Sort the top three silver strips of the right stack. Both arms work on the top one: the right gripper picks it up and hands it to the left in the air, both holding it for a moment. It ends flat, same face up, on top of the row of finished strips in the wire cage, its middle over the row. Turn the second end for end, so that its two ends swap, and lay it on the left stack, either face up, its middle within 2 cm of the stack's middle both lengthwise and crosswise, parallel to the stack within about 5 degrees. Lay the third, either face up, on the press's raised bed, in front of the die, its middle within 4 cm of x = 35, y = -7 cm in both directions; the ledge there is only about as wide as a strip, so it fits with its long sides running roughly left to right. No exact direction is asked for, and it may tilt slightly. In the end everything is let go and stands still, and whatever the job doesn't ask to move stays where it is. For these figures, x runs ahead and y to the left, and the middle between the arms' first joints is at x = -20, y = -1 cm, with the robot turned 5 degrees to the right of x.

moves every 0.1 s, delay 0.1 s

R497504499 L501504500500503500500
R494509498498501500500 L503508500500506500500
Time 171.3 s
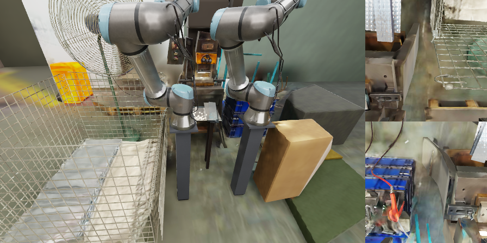C530 R625521564495587550400500490088 L477525548493588547401498490087

R484521495496502501500 L507520499499515501500
R476533492494502501500 L510530498498523501500
R464550487490503501500 L513541497498531502500
R454563484488504502500 L516548497497537502500
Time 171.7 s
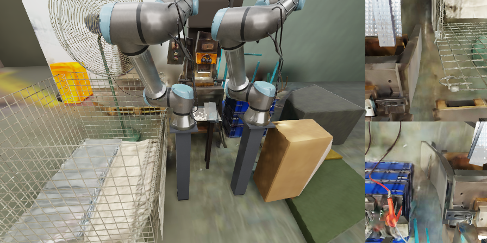C530 R621527563495588546400499492088 L479530548499588547400497503087

R446574481486505502500 L518554497497541502500
R441581479485506502500 L519556496497543502500
R438585477484506502500 L519558496497544502500
R437588477483506502500 L519559495497545502500
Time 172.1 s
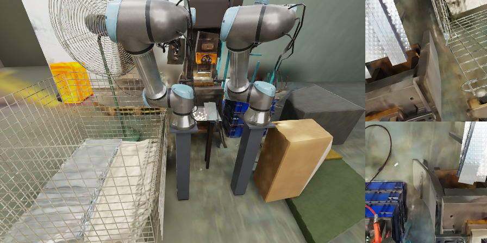C530 R608545558495593536400496496088 L483543547513590542407496537087

R436588476483506502500 L519559495497545503500
R436589476483506502500 L519559495497545503500
R436589476483507502500 L519559495497545502500
R436589476483507502500 L519559495497545502500
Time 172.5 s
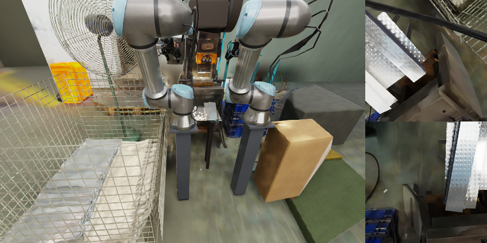C530 R592566553495597522400494502088 L488557546525591532428495569087

R436590476483507502500 L518559495497545502500
R436590476483506502500 L518559495497545502500
R442593478485505501500 L518559495497545502500
R448595480487504501500 L518559495496545502500
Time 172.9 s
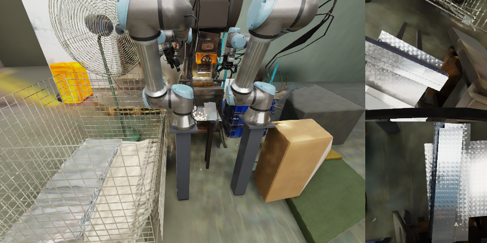C530 R577588548494599508401493509088 L492571545532593518458496591087

R459596484491503501500 L518557495496543502500
R468596488494502500500 L517554495497541502500
R477580491497501500500 L514545495497533502500
R484565494 L511535496498526501500
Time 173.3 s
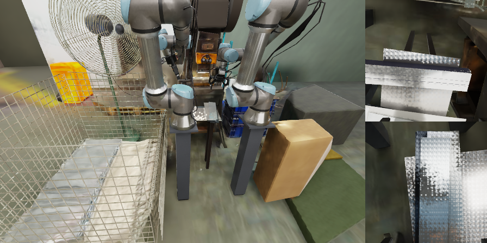C530 R567611545494600501401493511088 L496584544535594504493499600087

R490543495 L508523497499517501500
R495526497 L504514498499511500500
R498514498 L503508499499506500500
R499507499 L501504500500503500500
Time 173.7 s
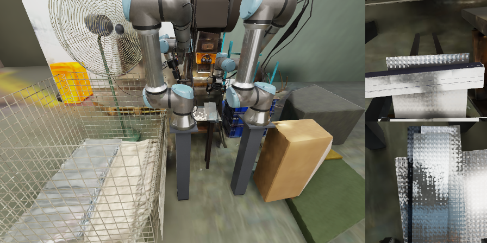C530 R565621544494600501401494512088 L498589543534594498506500600087

R499503500 L501502500
hold
hold
hold
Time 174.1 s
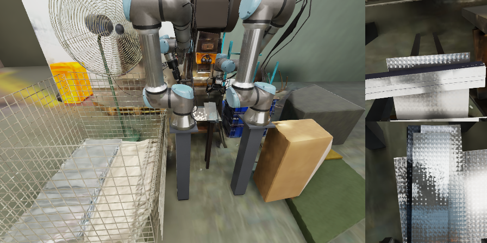C530 R565622543494600501401494512088 L498590543534594498508500600087

hold
R500504500
R500507500
R500518501
R500529500
R499543500
R499553500500501500500
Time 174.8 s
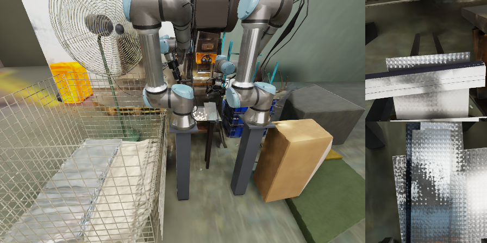C530 R565627544494600501401494512088 L498590543534594498508500600087

R499557500
R499557499
R500547499
R500538499
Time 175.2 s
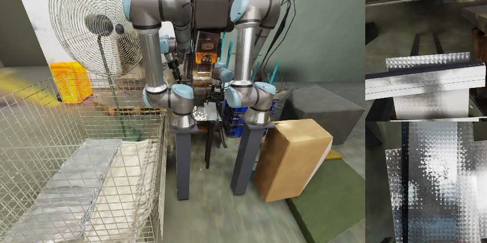C530 R564640544494600501401494512088 L498590543534594498508500600087

R500526499
R500518499
R500511499
R500506499
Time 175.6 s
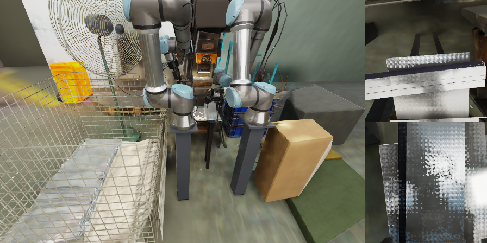C530 R564646544494600501401494512088 L498590543534594498508500600087

R500503499
hold
hold
hold
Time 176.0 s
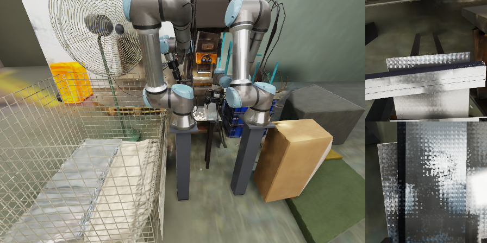C530 R564647544494600501401494512088 L498590543534594498508500600087

R501500499500500500480
R501500499500500500480
R500500500500500500473
R500500500500501500473
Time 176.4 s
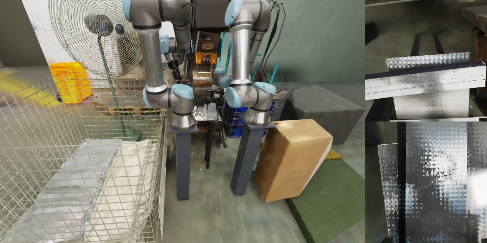C530 R564647544494600501401494512077 L498590543534594498508500600087

R500500500500501500475
R500500500500501500485
R500500500500500500489
R500500500500500500491
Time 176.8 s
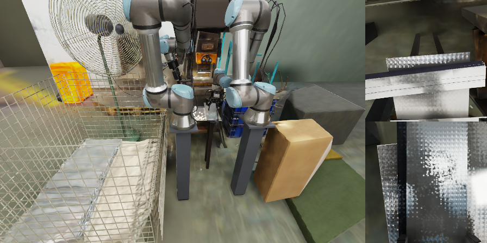C530 R564647544494600501401494513061 L498590543534594498508500600087

R500500500500500500492
R500500500500500500492
R500495498
R501489496
R500476491500498500490
R499465487500496500490
R494464488500484500490
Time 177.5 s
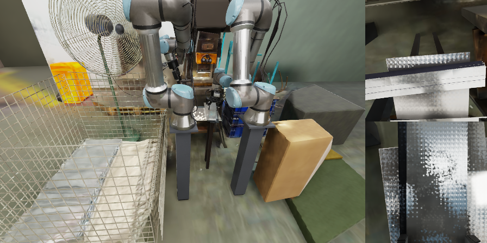C530 R564644542494600501401494513060 L498590543534594498508500600087

R488466489501473500490
R483472493501462499490
R478477497501453499490
R475480499501448498490
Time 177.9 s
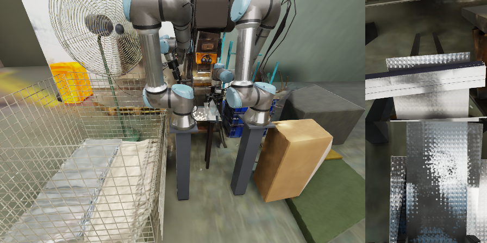C530 R561636540494600500401494489060 L498590543534594498508500600087

R474482500502445498490
R473482501502444498490
R473483501502443499490
R473483501502443499490 L503504499
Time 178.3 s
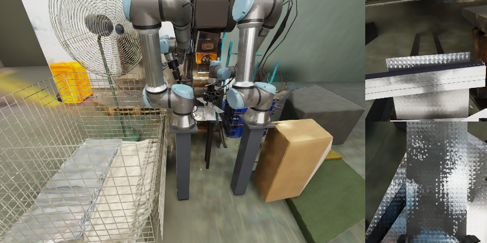C530 R555632540496600499416496446060 L498590543534594498508500600087

R473483501501443499490 L505507499
R473483501502443498490 L513517498
R473483501502444498490 L520526497
R476485501502449498490 L530539497
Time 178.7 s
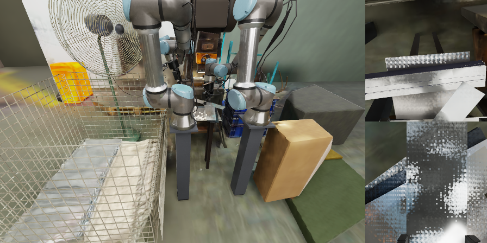C530 R549628540498600498450498413060 L500592543534594498508499600087

R478486501501455499490 L538549496
R483489501501465499490 L544557495
R487492501501474499490 L548562495
R492494501500483500490 L547562494
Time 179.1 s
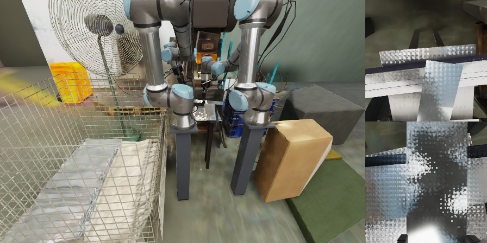C530 R544625540500600499483499401060 L509604543534594498508499600087

R495496501500490500490 L545561494
R498498501500494500490 L538555494
R499499501 L531550495
R499499500 L522540496
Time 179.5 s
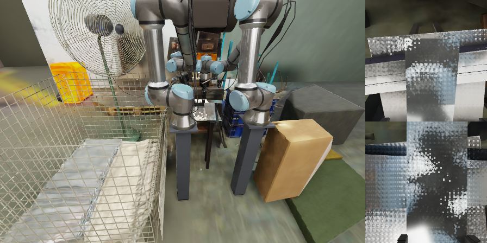C530 R543625540500600499492499400060 L519618542534594498508499600087

L515532497
L509521497
L505513498
L503507498
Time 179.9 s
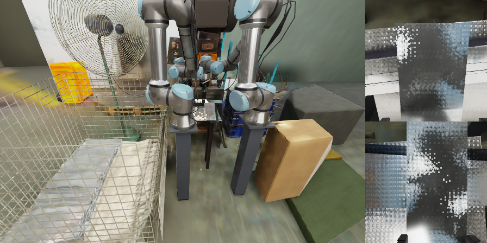C530 R543625540500600499492499400060 L523625542534594498508499600087

L502504498
L501502499
hold
hold
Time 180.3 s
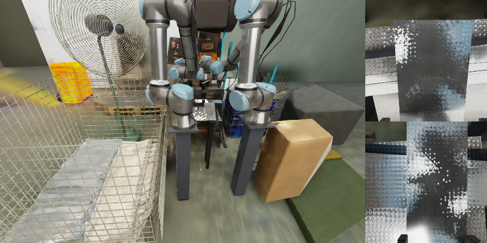C530 R543625540500600499493499400060 L523626542534594498508499600087

hold
L500500498499500500492
L500500497499500500492
L500500497499500500492
L500500498
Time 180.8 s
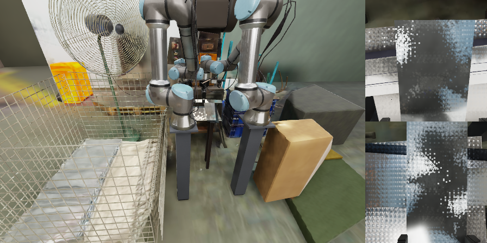C530 R543624540500600499493499400060 L523626541534594497508500600083

hold
hold
hold
L500500499500500500473
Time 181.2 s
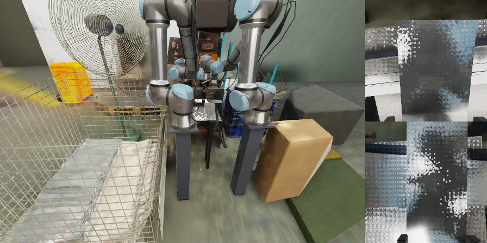C530 R543624540500600499493499400060 L523626541534594497508500600079

L500500499500500500473
L500500499500500500473
hold
L500499500500500500482
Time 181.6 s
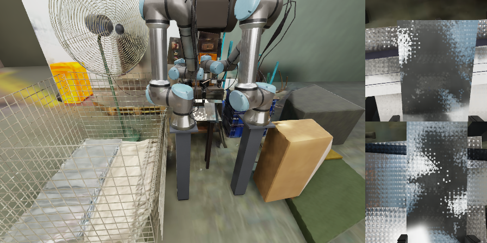C530 R543625540500600499493499400060 L523626541534594497508500600061

L500500499500500500491
L500500499500500500491
L501500500500500500491
L501500500
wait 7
R500500501500501500516
R500500501500501500516
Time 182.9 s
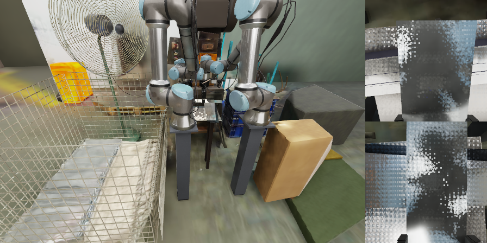C530 R543625540500600499493499400060 L523626541534594497507500600061

R500500501500501500516
R500500501500500500516
R500496500500500500512 L495500498
R500491500 L490500497500499500490
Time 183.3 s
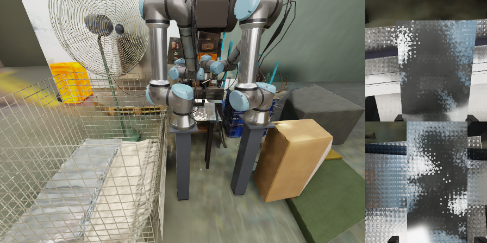C530 R543624540500600499492499400076 L523626541534594497508500600061

R501486500500504500500 L475499492500496500490
R502481500500508500500 L461498488500493500490
R505483501500517500500 L442498482500490500490
R508486501500525500500 L426498476500487500490
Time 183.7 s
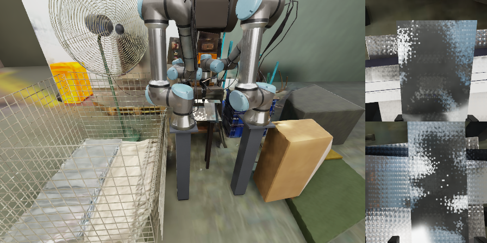C530 R543621540500600499488499401076 L517626539534594498504500600061

R510489501500532500500 L413498472500484500490
R511492501500536500500 L405498468500481500490
R512494500500538500500 L401500465500477500490
R513495500500539500500 L399502462500473500490
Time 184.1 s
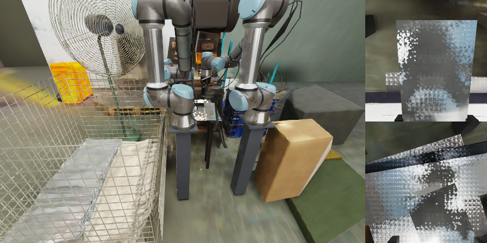C530 R545619540500600499462499408076 L496626532534594503490500599061

R513496500500540500500 L400504459500467500490
R513497500500540500500 L400506457500463500490
R513500500500540499500 L401509455500457500490
R513503500500540499500 L401511453501453500490
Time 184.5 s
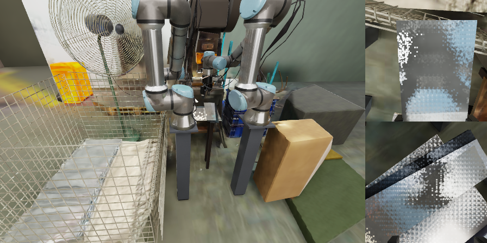C530 R548618541500600500433500425076 L471627523532594512463500593061

R513506500500540499500 L401512451500449500490
R513509500500540499500 L401513450500447500490
R513510501501540499500 L402514450500446500490
R513512501501540499500 L401515451500446501490
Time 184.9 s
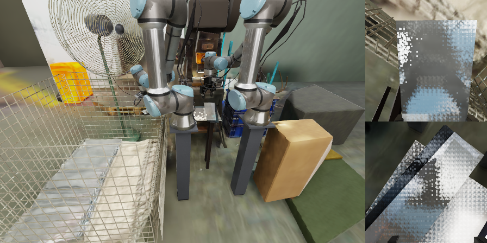C530 R551619541500600500412500452076 L448630511524594525427501569061

R513513500500539499500 L402518451500446501490
R512513500500538499500 L402521452500446501490
R511511500500534499500 L404526453500447500490
R510510500500531499500 L405530453500447500490
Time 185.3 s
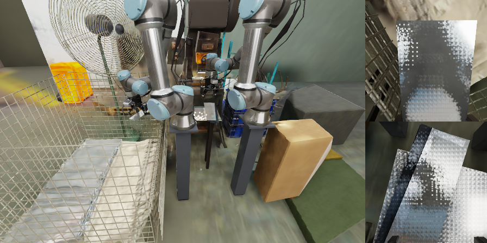C530 R554622541501600500402501483076 L424634500510594532405500530061

R508508500500524499500 L407535455500448500490
R506506500500518499500 L409539456501448500490
R504505499500511499500 L411545458501448501490
R502503499500506500500 L412549459501449501490
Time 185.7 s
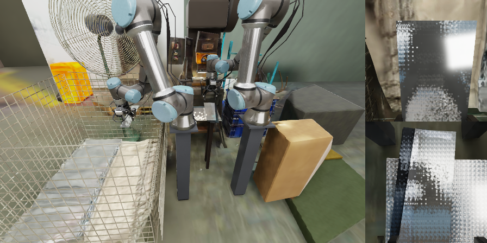C530 R556623541502600500400502502076 L402642490496594534401500487061

R501502499500503500500 L415555460500449501490
L416559461500450501490
L419564463500450501490
L420568464500451501490
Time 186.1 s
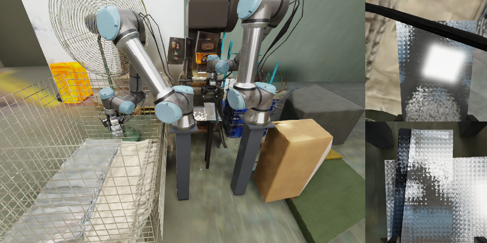C530 R556624541502600500400502505076 L381656481482594529415500447061

L421571465501451501490
L422573466501452501490
L422574466501452501490
L423574466501452501490
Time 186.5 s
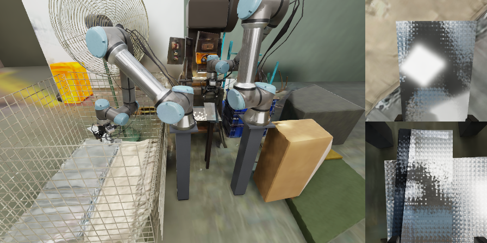C530 R556624541502600500400502505076 L362672473471594520443500418061

L424573466500452501490
L426572466500453501490
L433565470500457500490
L441558473500462500490
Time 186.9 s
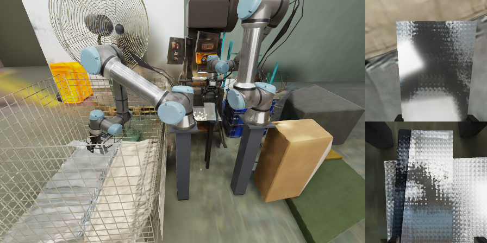C530 R556624541502600500400502505076 L344690465465594507480500402061

L455545479500471500490
L466534483500478500490
L479522489500486500490
L487514492500491500490
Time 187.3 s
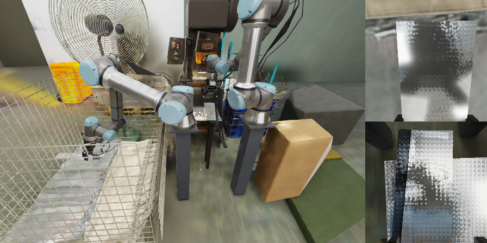C530 R556624541502600500400502505076 L333700460465594499503500400061

L493508495500495500490
L497504497
L499503498
L500502498
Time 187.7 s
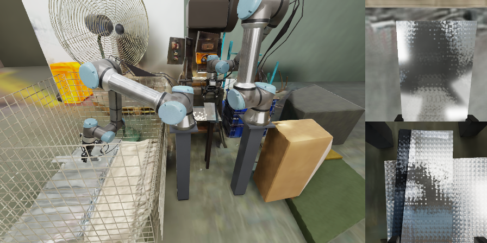C530 R556624541502600500400502505076 L332702460465593498507500400061

L500501498
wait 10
R500505501 L500506501
R500510502 L500511501
R500525504 L500526501
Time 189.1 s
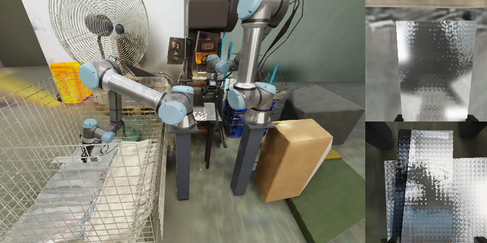C530 R556624541502600500400502505076 L332703459465594497507500400061

R501539506 L499539501
R501553508 L499555501
R501563509 L500566501
R501559507 L500565500
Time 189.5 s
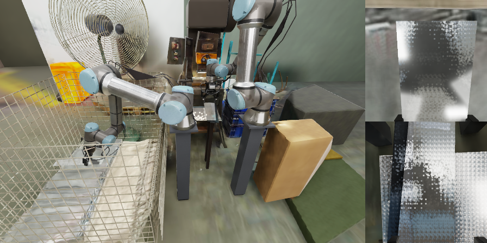C530 R556634543502600500400502505076 L332713459465594497507500400061

R501551505 L500560500
R501537503 L500546500
R501526501 L500534501
R501516500 L500521501
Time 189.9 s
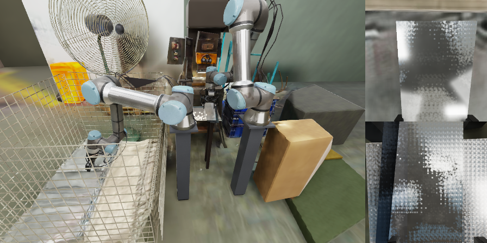C530 R556645545502600500400502505076 L332727459465594497507500400061

R500509500 L500512501
R500505499 L500506501
R500503499 L500502501
hold
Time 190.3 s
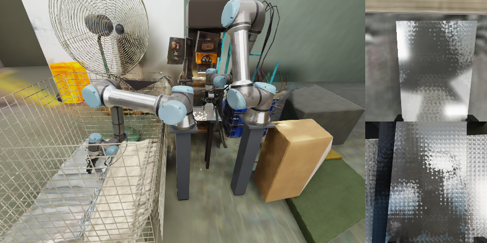C530 R556647545502600500400502505076 L332730459465594497507500400061

hold
hold
hold
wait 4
L498498500
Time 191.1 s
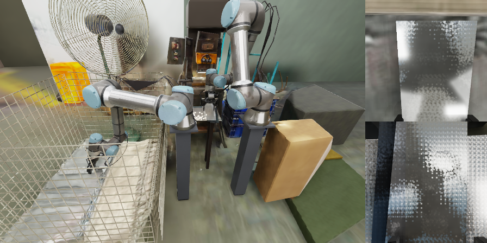C530 R556648545502600500400502505076 L332730459465594497507500400061

hold
hold
hold
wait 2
R500500501500500500492 L500501500500500500515
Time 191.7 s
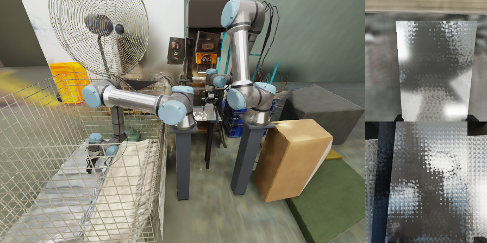C530 R556648545502600500400502505076 L332729459465594497507500400061

R500500501500500500492 L500501500500500500515
R500500501500501500485 L500501499500500500515
R500500501500501500485 L501501499500501500515
R500500500500501500481 L501501499500501500513
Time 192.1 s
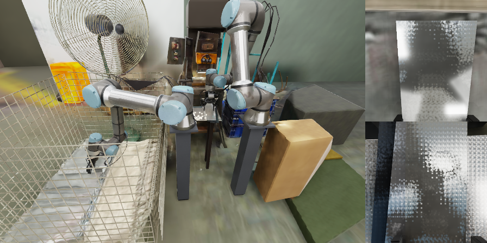C530 R556648545502600500400502505068 L331729459465593497507500400076

R500500500500500500485
R500500500500500500489
R501497499499500500491
R500497499500500500492
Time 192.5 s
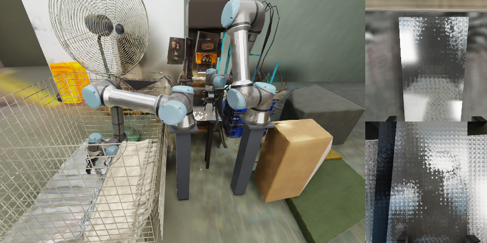C530 R556648545502600500400502505060 L331729459464593498507500400076

R500498499500500500492 L502501500
R500498500500500500492 L502502500
L502502500
hold
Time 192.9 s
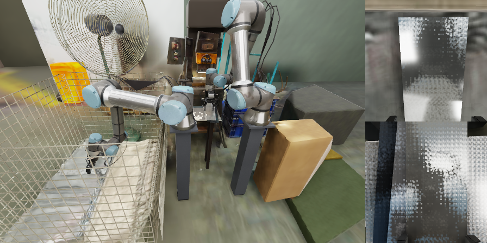C530 R556647544502600500400502505060 L332729459464593498506500400076

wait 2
R500493500500497500490 L500494500
R500487499500495500490 L500488500
R499475496500487500490 L501472500
R498465494500480501490 L500456501
R491465493500465501490 L506443501
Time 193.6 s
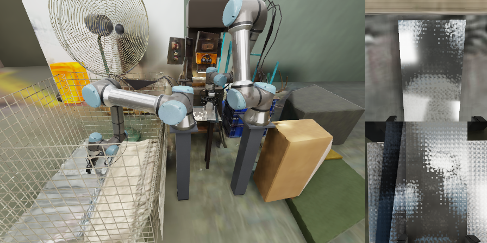C530 R556643544502600500400502499060 L332726459465594498506500400076

R484469493500453501490 L511434502
R477476494499441501490 L519429502
R472482495499434501490 L524427502
R469486495499429501490 L528426502
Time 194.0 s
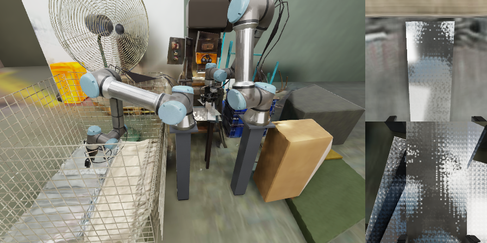C530 R553636542501600500409501459060 L336711459465594498506500400076

R468488496499427501490 L530425503
R467490496500426501490 L531425503
R467491496500426501490 L531425503
R467494496500425501490 L531425503
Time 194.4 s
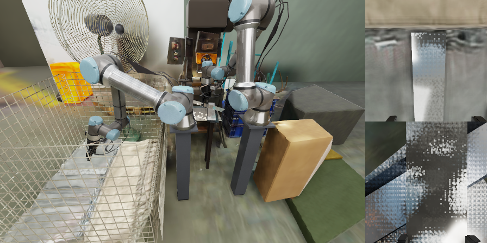C530 R545633541501600500449500414060 L343693460465594498506500400076

R467497496500425501490 L532425502
R467501496500425501490 L532425502
R467504496501425501490 L533426502
R466507496501426501490 L533426502
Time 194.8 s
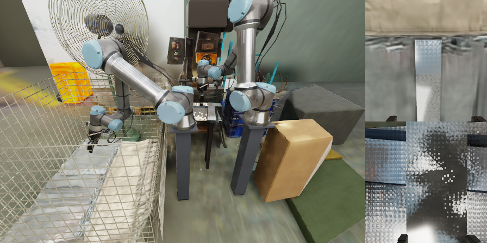C530 R537632540500600500509500400060 L351675460465594498506500400076

R466510496502426502490 L533426502
R466513497502426502490 L533426502
R466515497502425502490 L533426502
R466516497502425502490 L531431502
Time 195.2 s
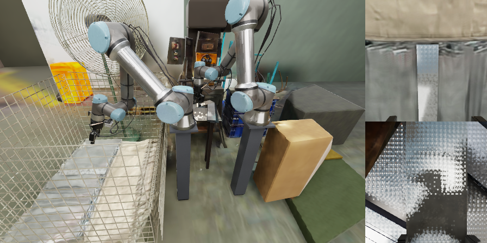C530 R529635539498600501566502425060 L359658461465594498506500400076

R466517497502425502490 L529436502
R469518497502430502490 L523449502
R471519497502435502490 L518460501
R478521498501452502490 L511474501
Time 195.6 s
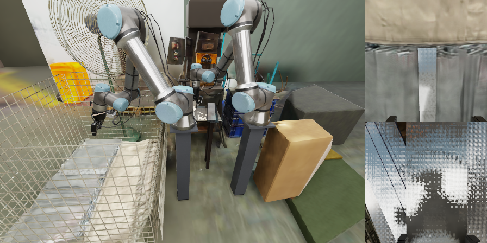C530 R521638539495600500597504476060 L365643461465594498506500400076

R485522498501467501490 L507484500
R491520499500480501490 L503491500
R495518499500490501490 L501495500
R497513499500495500490 L500497500
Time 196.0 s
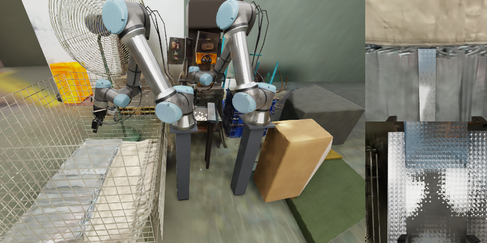C530 R518643538494600500600506503060 L367640462465594498506500400076

R499509500 L500498500
R499506500
R500504500
R500502500
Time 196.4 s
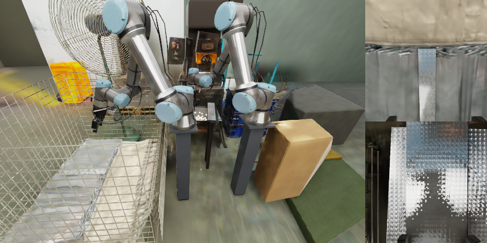C530 R517645538494600500600506505060 L367640461465593498506500400076

hold
hold
R500501500500500500516
R500501500500500500516
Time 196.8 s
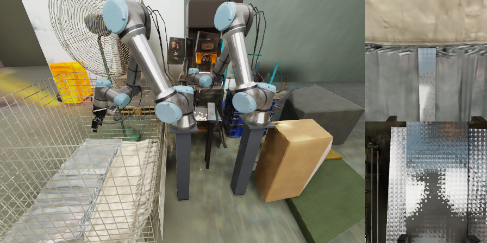C530 R517645538495600500600505505060 L367639462464593498507500400076

R500501500500500500516
R500501500500500500516
R500501500500500500513
hold
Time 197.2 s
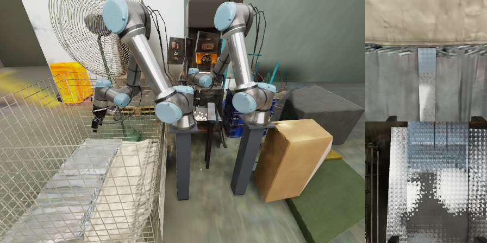C530 R517645538495600500600506505076 L367639462464593498507500400076

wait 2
R501490500
R503479500
R519467503500501500500
R535458507500503499500
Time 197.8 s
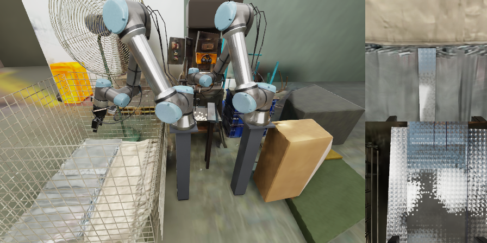C530 R518643538495600500600505505076 L367639462464593498507500400076

R560458513500506498500
R579461517500509497500
R592466520500511496500
R599469521500512496500
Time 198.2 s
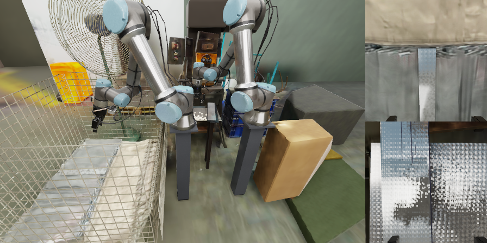C530 R533633542496600500600504499076 L367639461465593498507500400076

R592474519500511496500
R585477517500510497500
R566482513500508498500
R550487510500506498500
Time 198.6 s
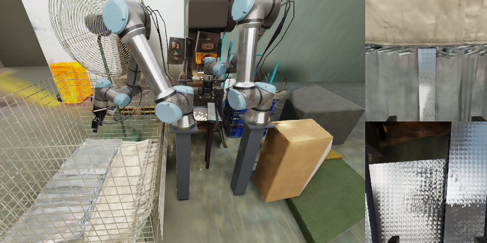C530 R554627547499600500600501490076 L367639461465593498507500400076

R532491506500504499500
R519495503
R510497501
R505498500
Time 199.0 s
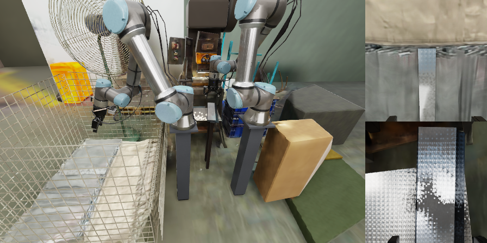C530 R562625548500600500599500487076 L367639462465593498507500400076

R503499500
R502499500
hold
hold
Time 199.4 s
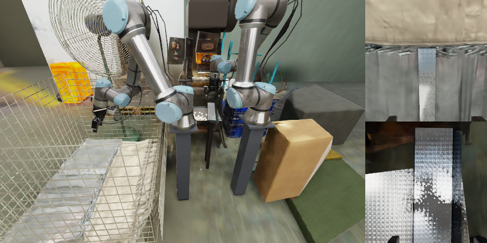C530 R562625548500600500599500487076 L367639462464593498507500400076

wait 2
R500505499
R500510499
R499525497
R499539496
R499553494
R499562493
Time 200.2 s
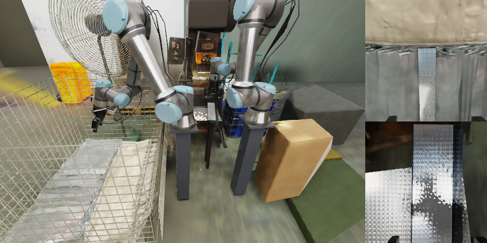C530 R562631548500600500599500487076 L367639462464593498507500400076

R499558493
R499550494
R499537495
R499526497
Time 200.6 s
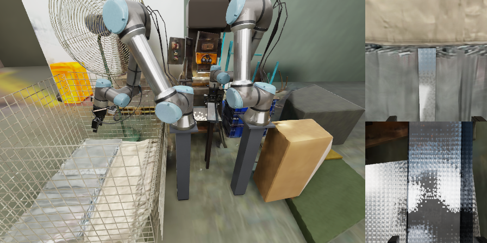C530 R562644546500600500599500487076 L367639462464593498507500400076

R499516498
R499509499
R499505499
R499503499
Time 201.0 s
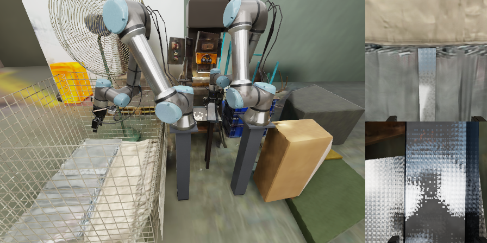C530 R562648546500600500599500487076 L367639462464593498507500400076

hold
hold
hold
hold
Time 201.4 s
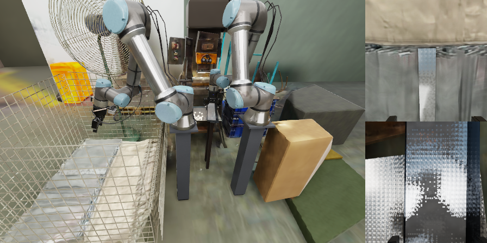C530 R562648546500600500599500487076 L367639462464593498507500400076

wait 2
R500499501500501500492
R500499501500501500492
R501499501500501500485
R501499501500501500485
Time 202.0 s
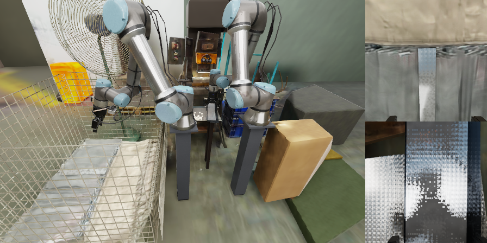C530 R562649546500600500599500486071 L367639462464593498507500400076

R500499501500500500481
R500500500500500500484
R500497499500500500488
R500500500500500500491
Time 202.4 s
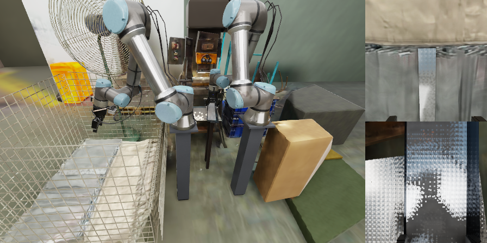C530 R562648546500600500599500486061 L367639462464593498507500400076

R500500500500500500492
R500500500500500500492
R500500500500500500492
R500495498500501500490
R500489497500503500490
R500475494500507501490
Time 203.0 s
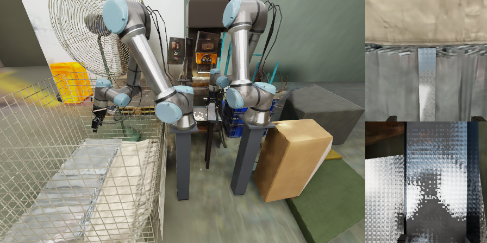C530 R562648546501600500599499486060 L367639462464593498507500400076

R499463492500512501490
R494455498501522503490
R488451504502532504490
R483450512504541506490
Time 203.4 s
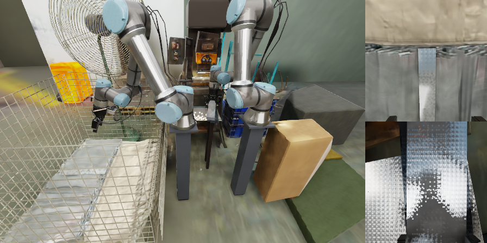C530 R561639544499600500596501473060 L367639462464593498507500400076

R479449519505547507490
R478450526507550508490
R479451531508552509490
R482454538510552509490
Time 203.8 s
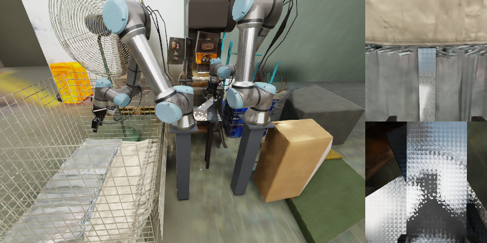C530 R557627549495600506578508438060 L367639462464593498507500400076

R485456544512552509490
R488459549514551509490
R491460554515550509490
R494465551515545508490
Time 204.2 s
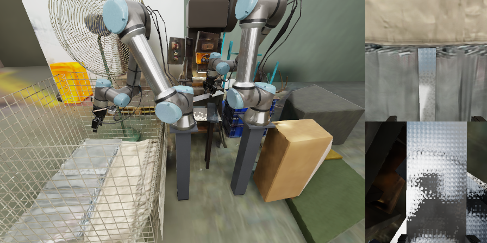C530 R553617560493598519544520412060 L367639462464593498507500400076

R496469547514540507490
R497477537511531505490
R498483528508523503490
R499489518505515502490
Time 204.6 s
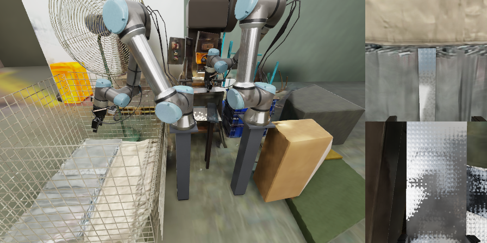C530 R552611570496595531514531406060 L367639462464593498506500400076

R499493511503509501490
R500496506502504501490
R500497504
R500498502
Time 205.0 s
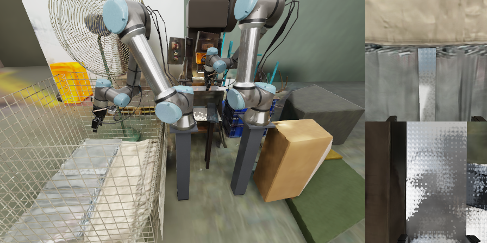C530 R552609573498594534507534406060 L367639462464593498506500400076

R500499501
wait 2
R500500506
R500501510
R500504524
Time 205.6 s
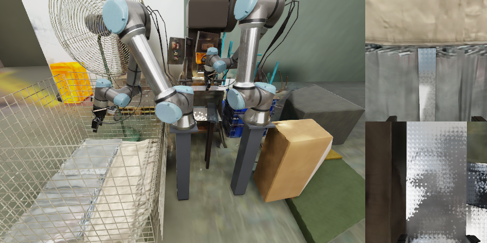C530 R552609573497594534507534406060 L367639462464593498506500400076

R499506536
R498508546
R498510553
R498511552
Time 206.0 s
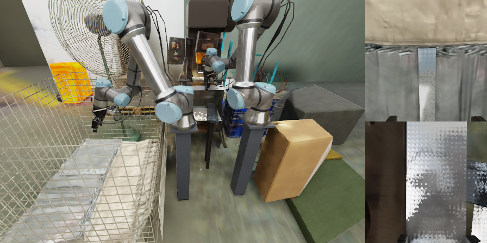C530 R551611582497594534507534406060 L367639462464593498506500400076

R498512548
R499512539
R499512530
R500510522
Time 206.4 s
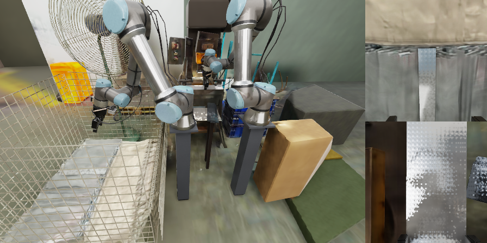C530 R551614592497594534507534406060 L367639462464593498506500400076

R500509515
R500506510
R500503506
R500502504
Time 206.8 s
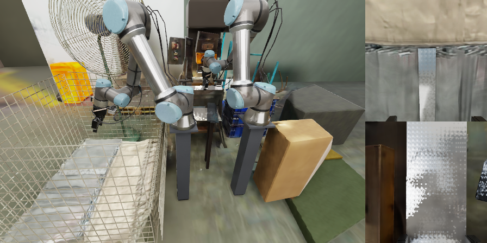C530 R551616596497594534507534406060 L367639462464593498506500400076

R500500503
hold
hold
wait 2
R501500501500500500514
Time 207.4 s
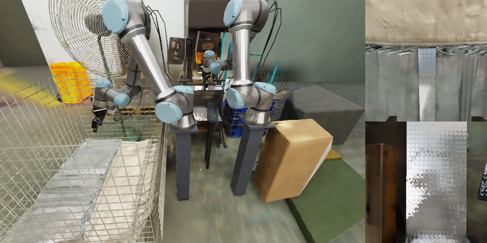C530 R551616596497594534507534406060 L367639462464593498506500400076

R501500500500500500506
R500500500500500500506
R500500499500500500506
hold
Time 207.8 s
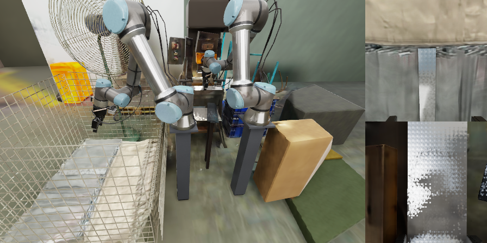C530 R551616596497594534507534406070 L367639462464593498506500400076

hold
R500498497
R500495494
R501487488
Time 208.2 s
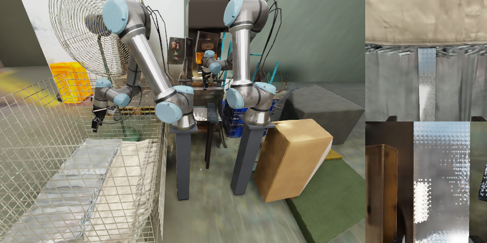C530 R551616596497594534507534406066 L367639462464593498506500400076

R501480482
R501471472
R502465465
R503457454
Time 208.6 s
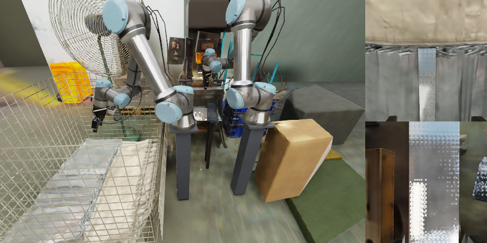C530 R551611591497594534507534406066 L367639462464593498506500400076

R503450445
R504450443
R504451444
R503461454
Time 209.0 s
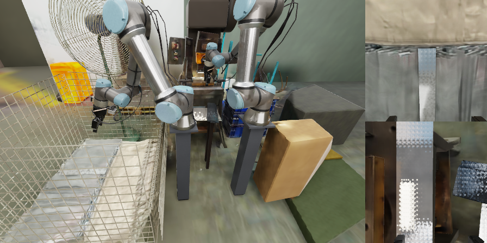C530 R552599579497594534507534406066 L367639462464593498506500400076

R502469463
R502480476
R501488485
R501494492
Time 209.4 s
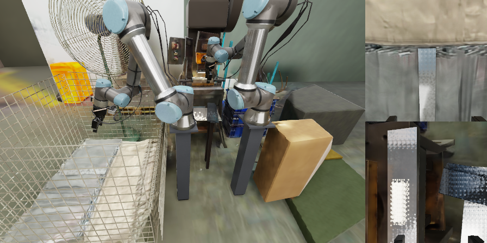C530 R552592571497594534507534406066 L367639462464593498506500400076

R500497495
R500499497
hold
hold
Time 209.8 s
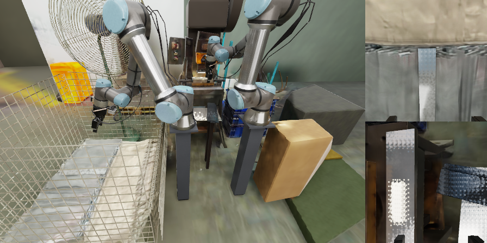C530 R553591570497594534507534406066 L367639462464593498506500400076

hold
hold
hold
hold
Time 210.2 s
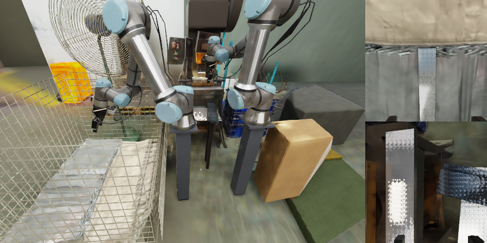C530 R553591570497594534507534406066 L367639462464593498506500400076

hold
hold
hold
hold
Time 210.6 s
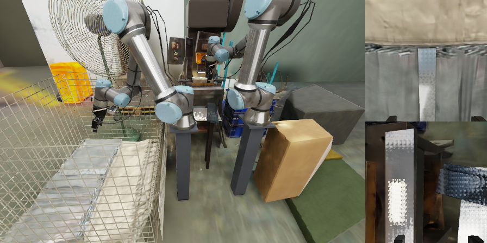C530 R553591570497594534507534406066 L367639462464593498506500400076

hold
hold
hold
hold
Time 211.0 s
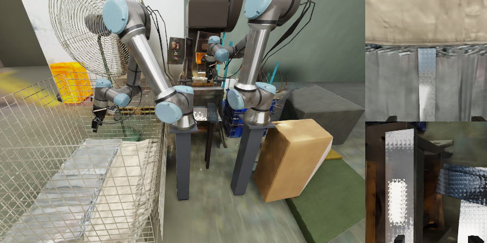C530 R553591570497594534507534406066 L367639462464593498506500400076

done
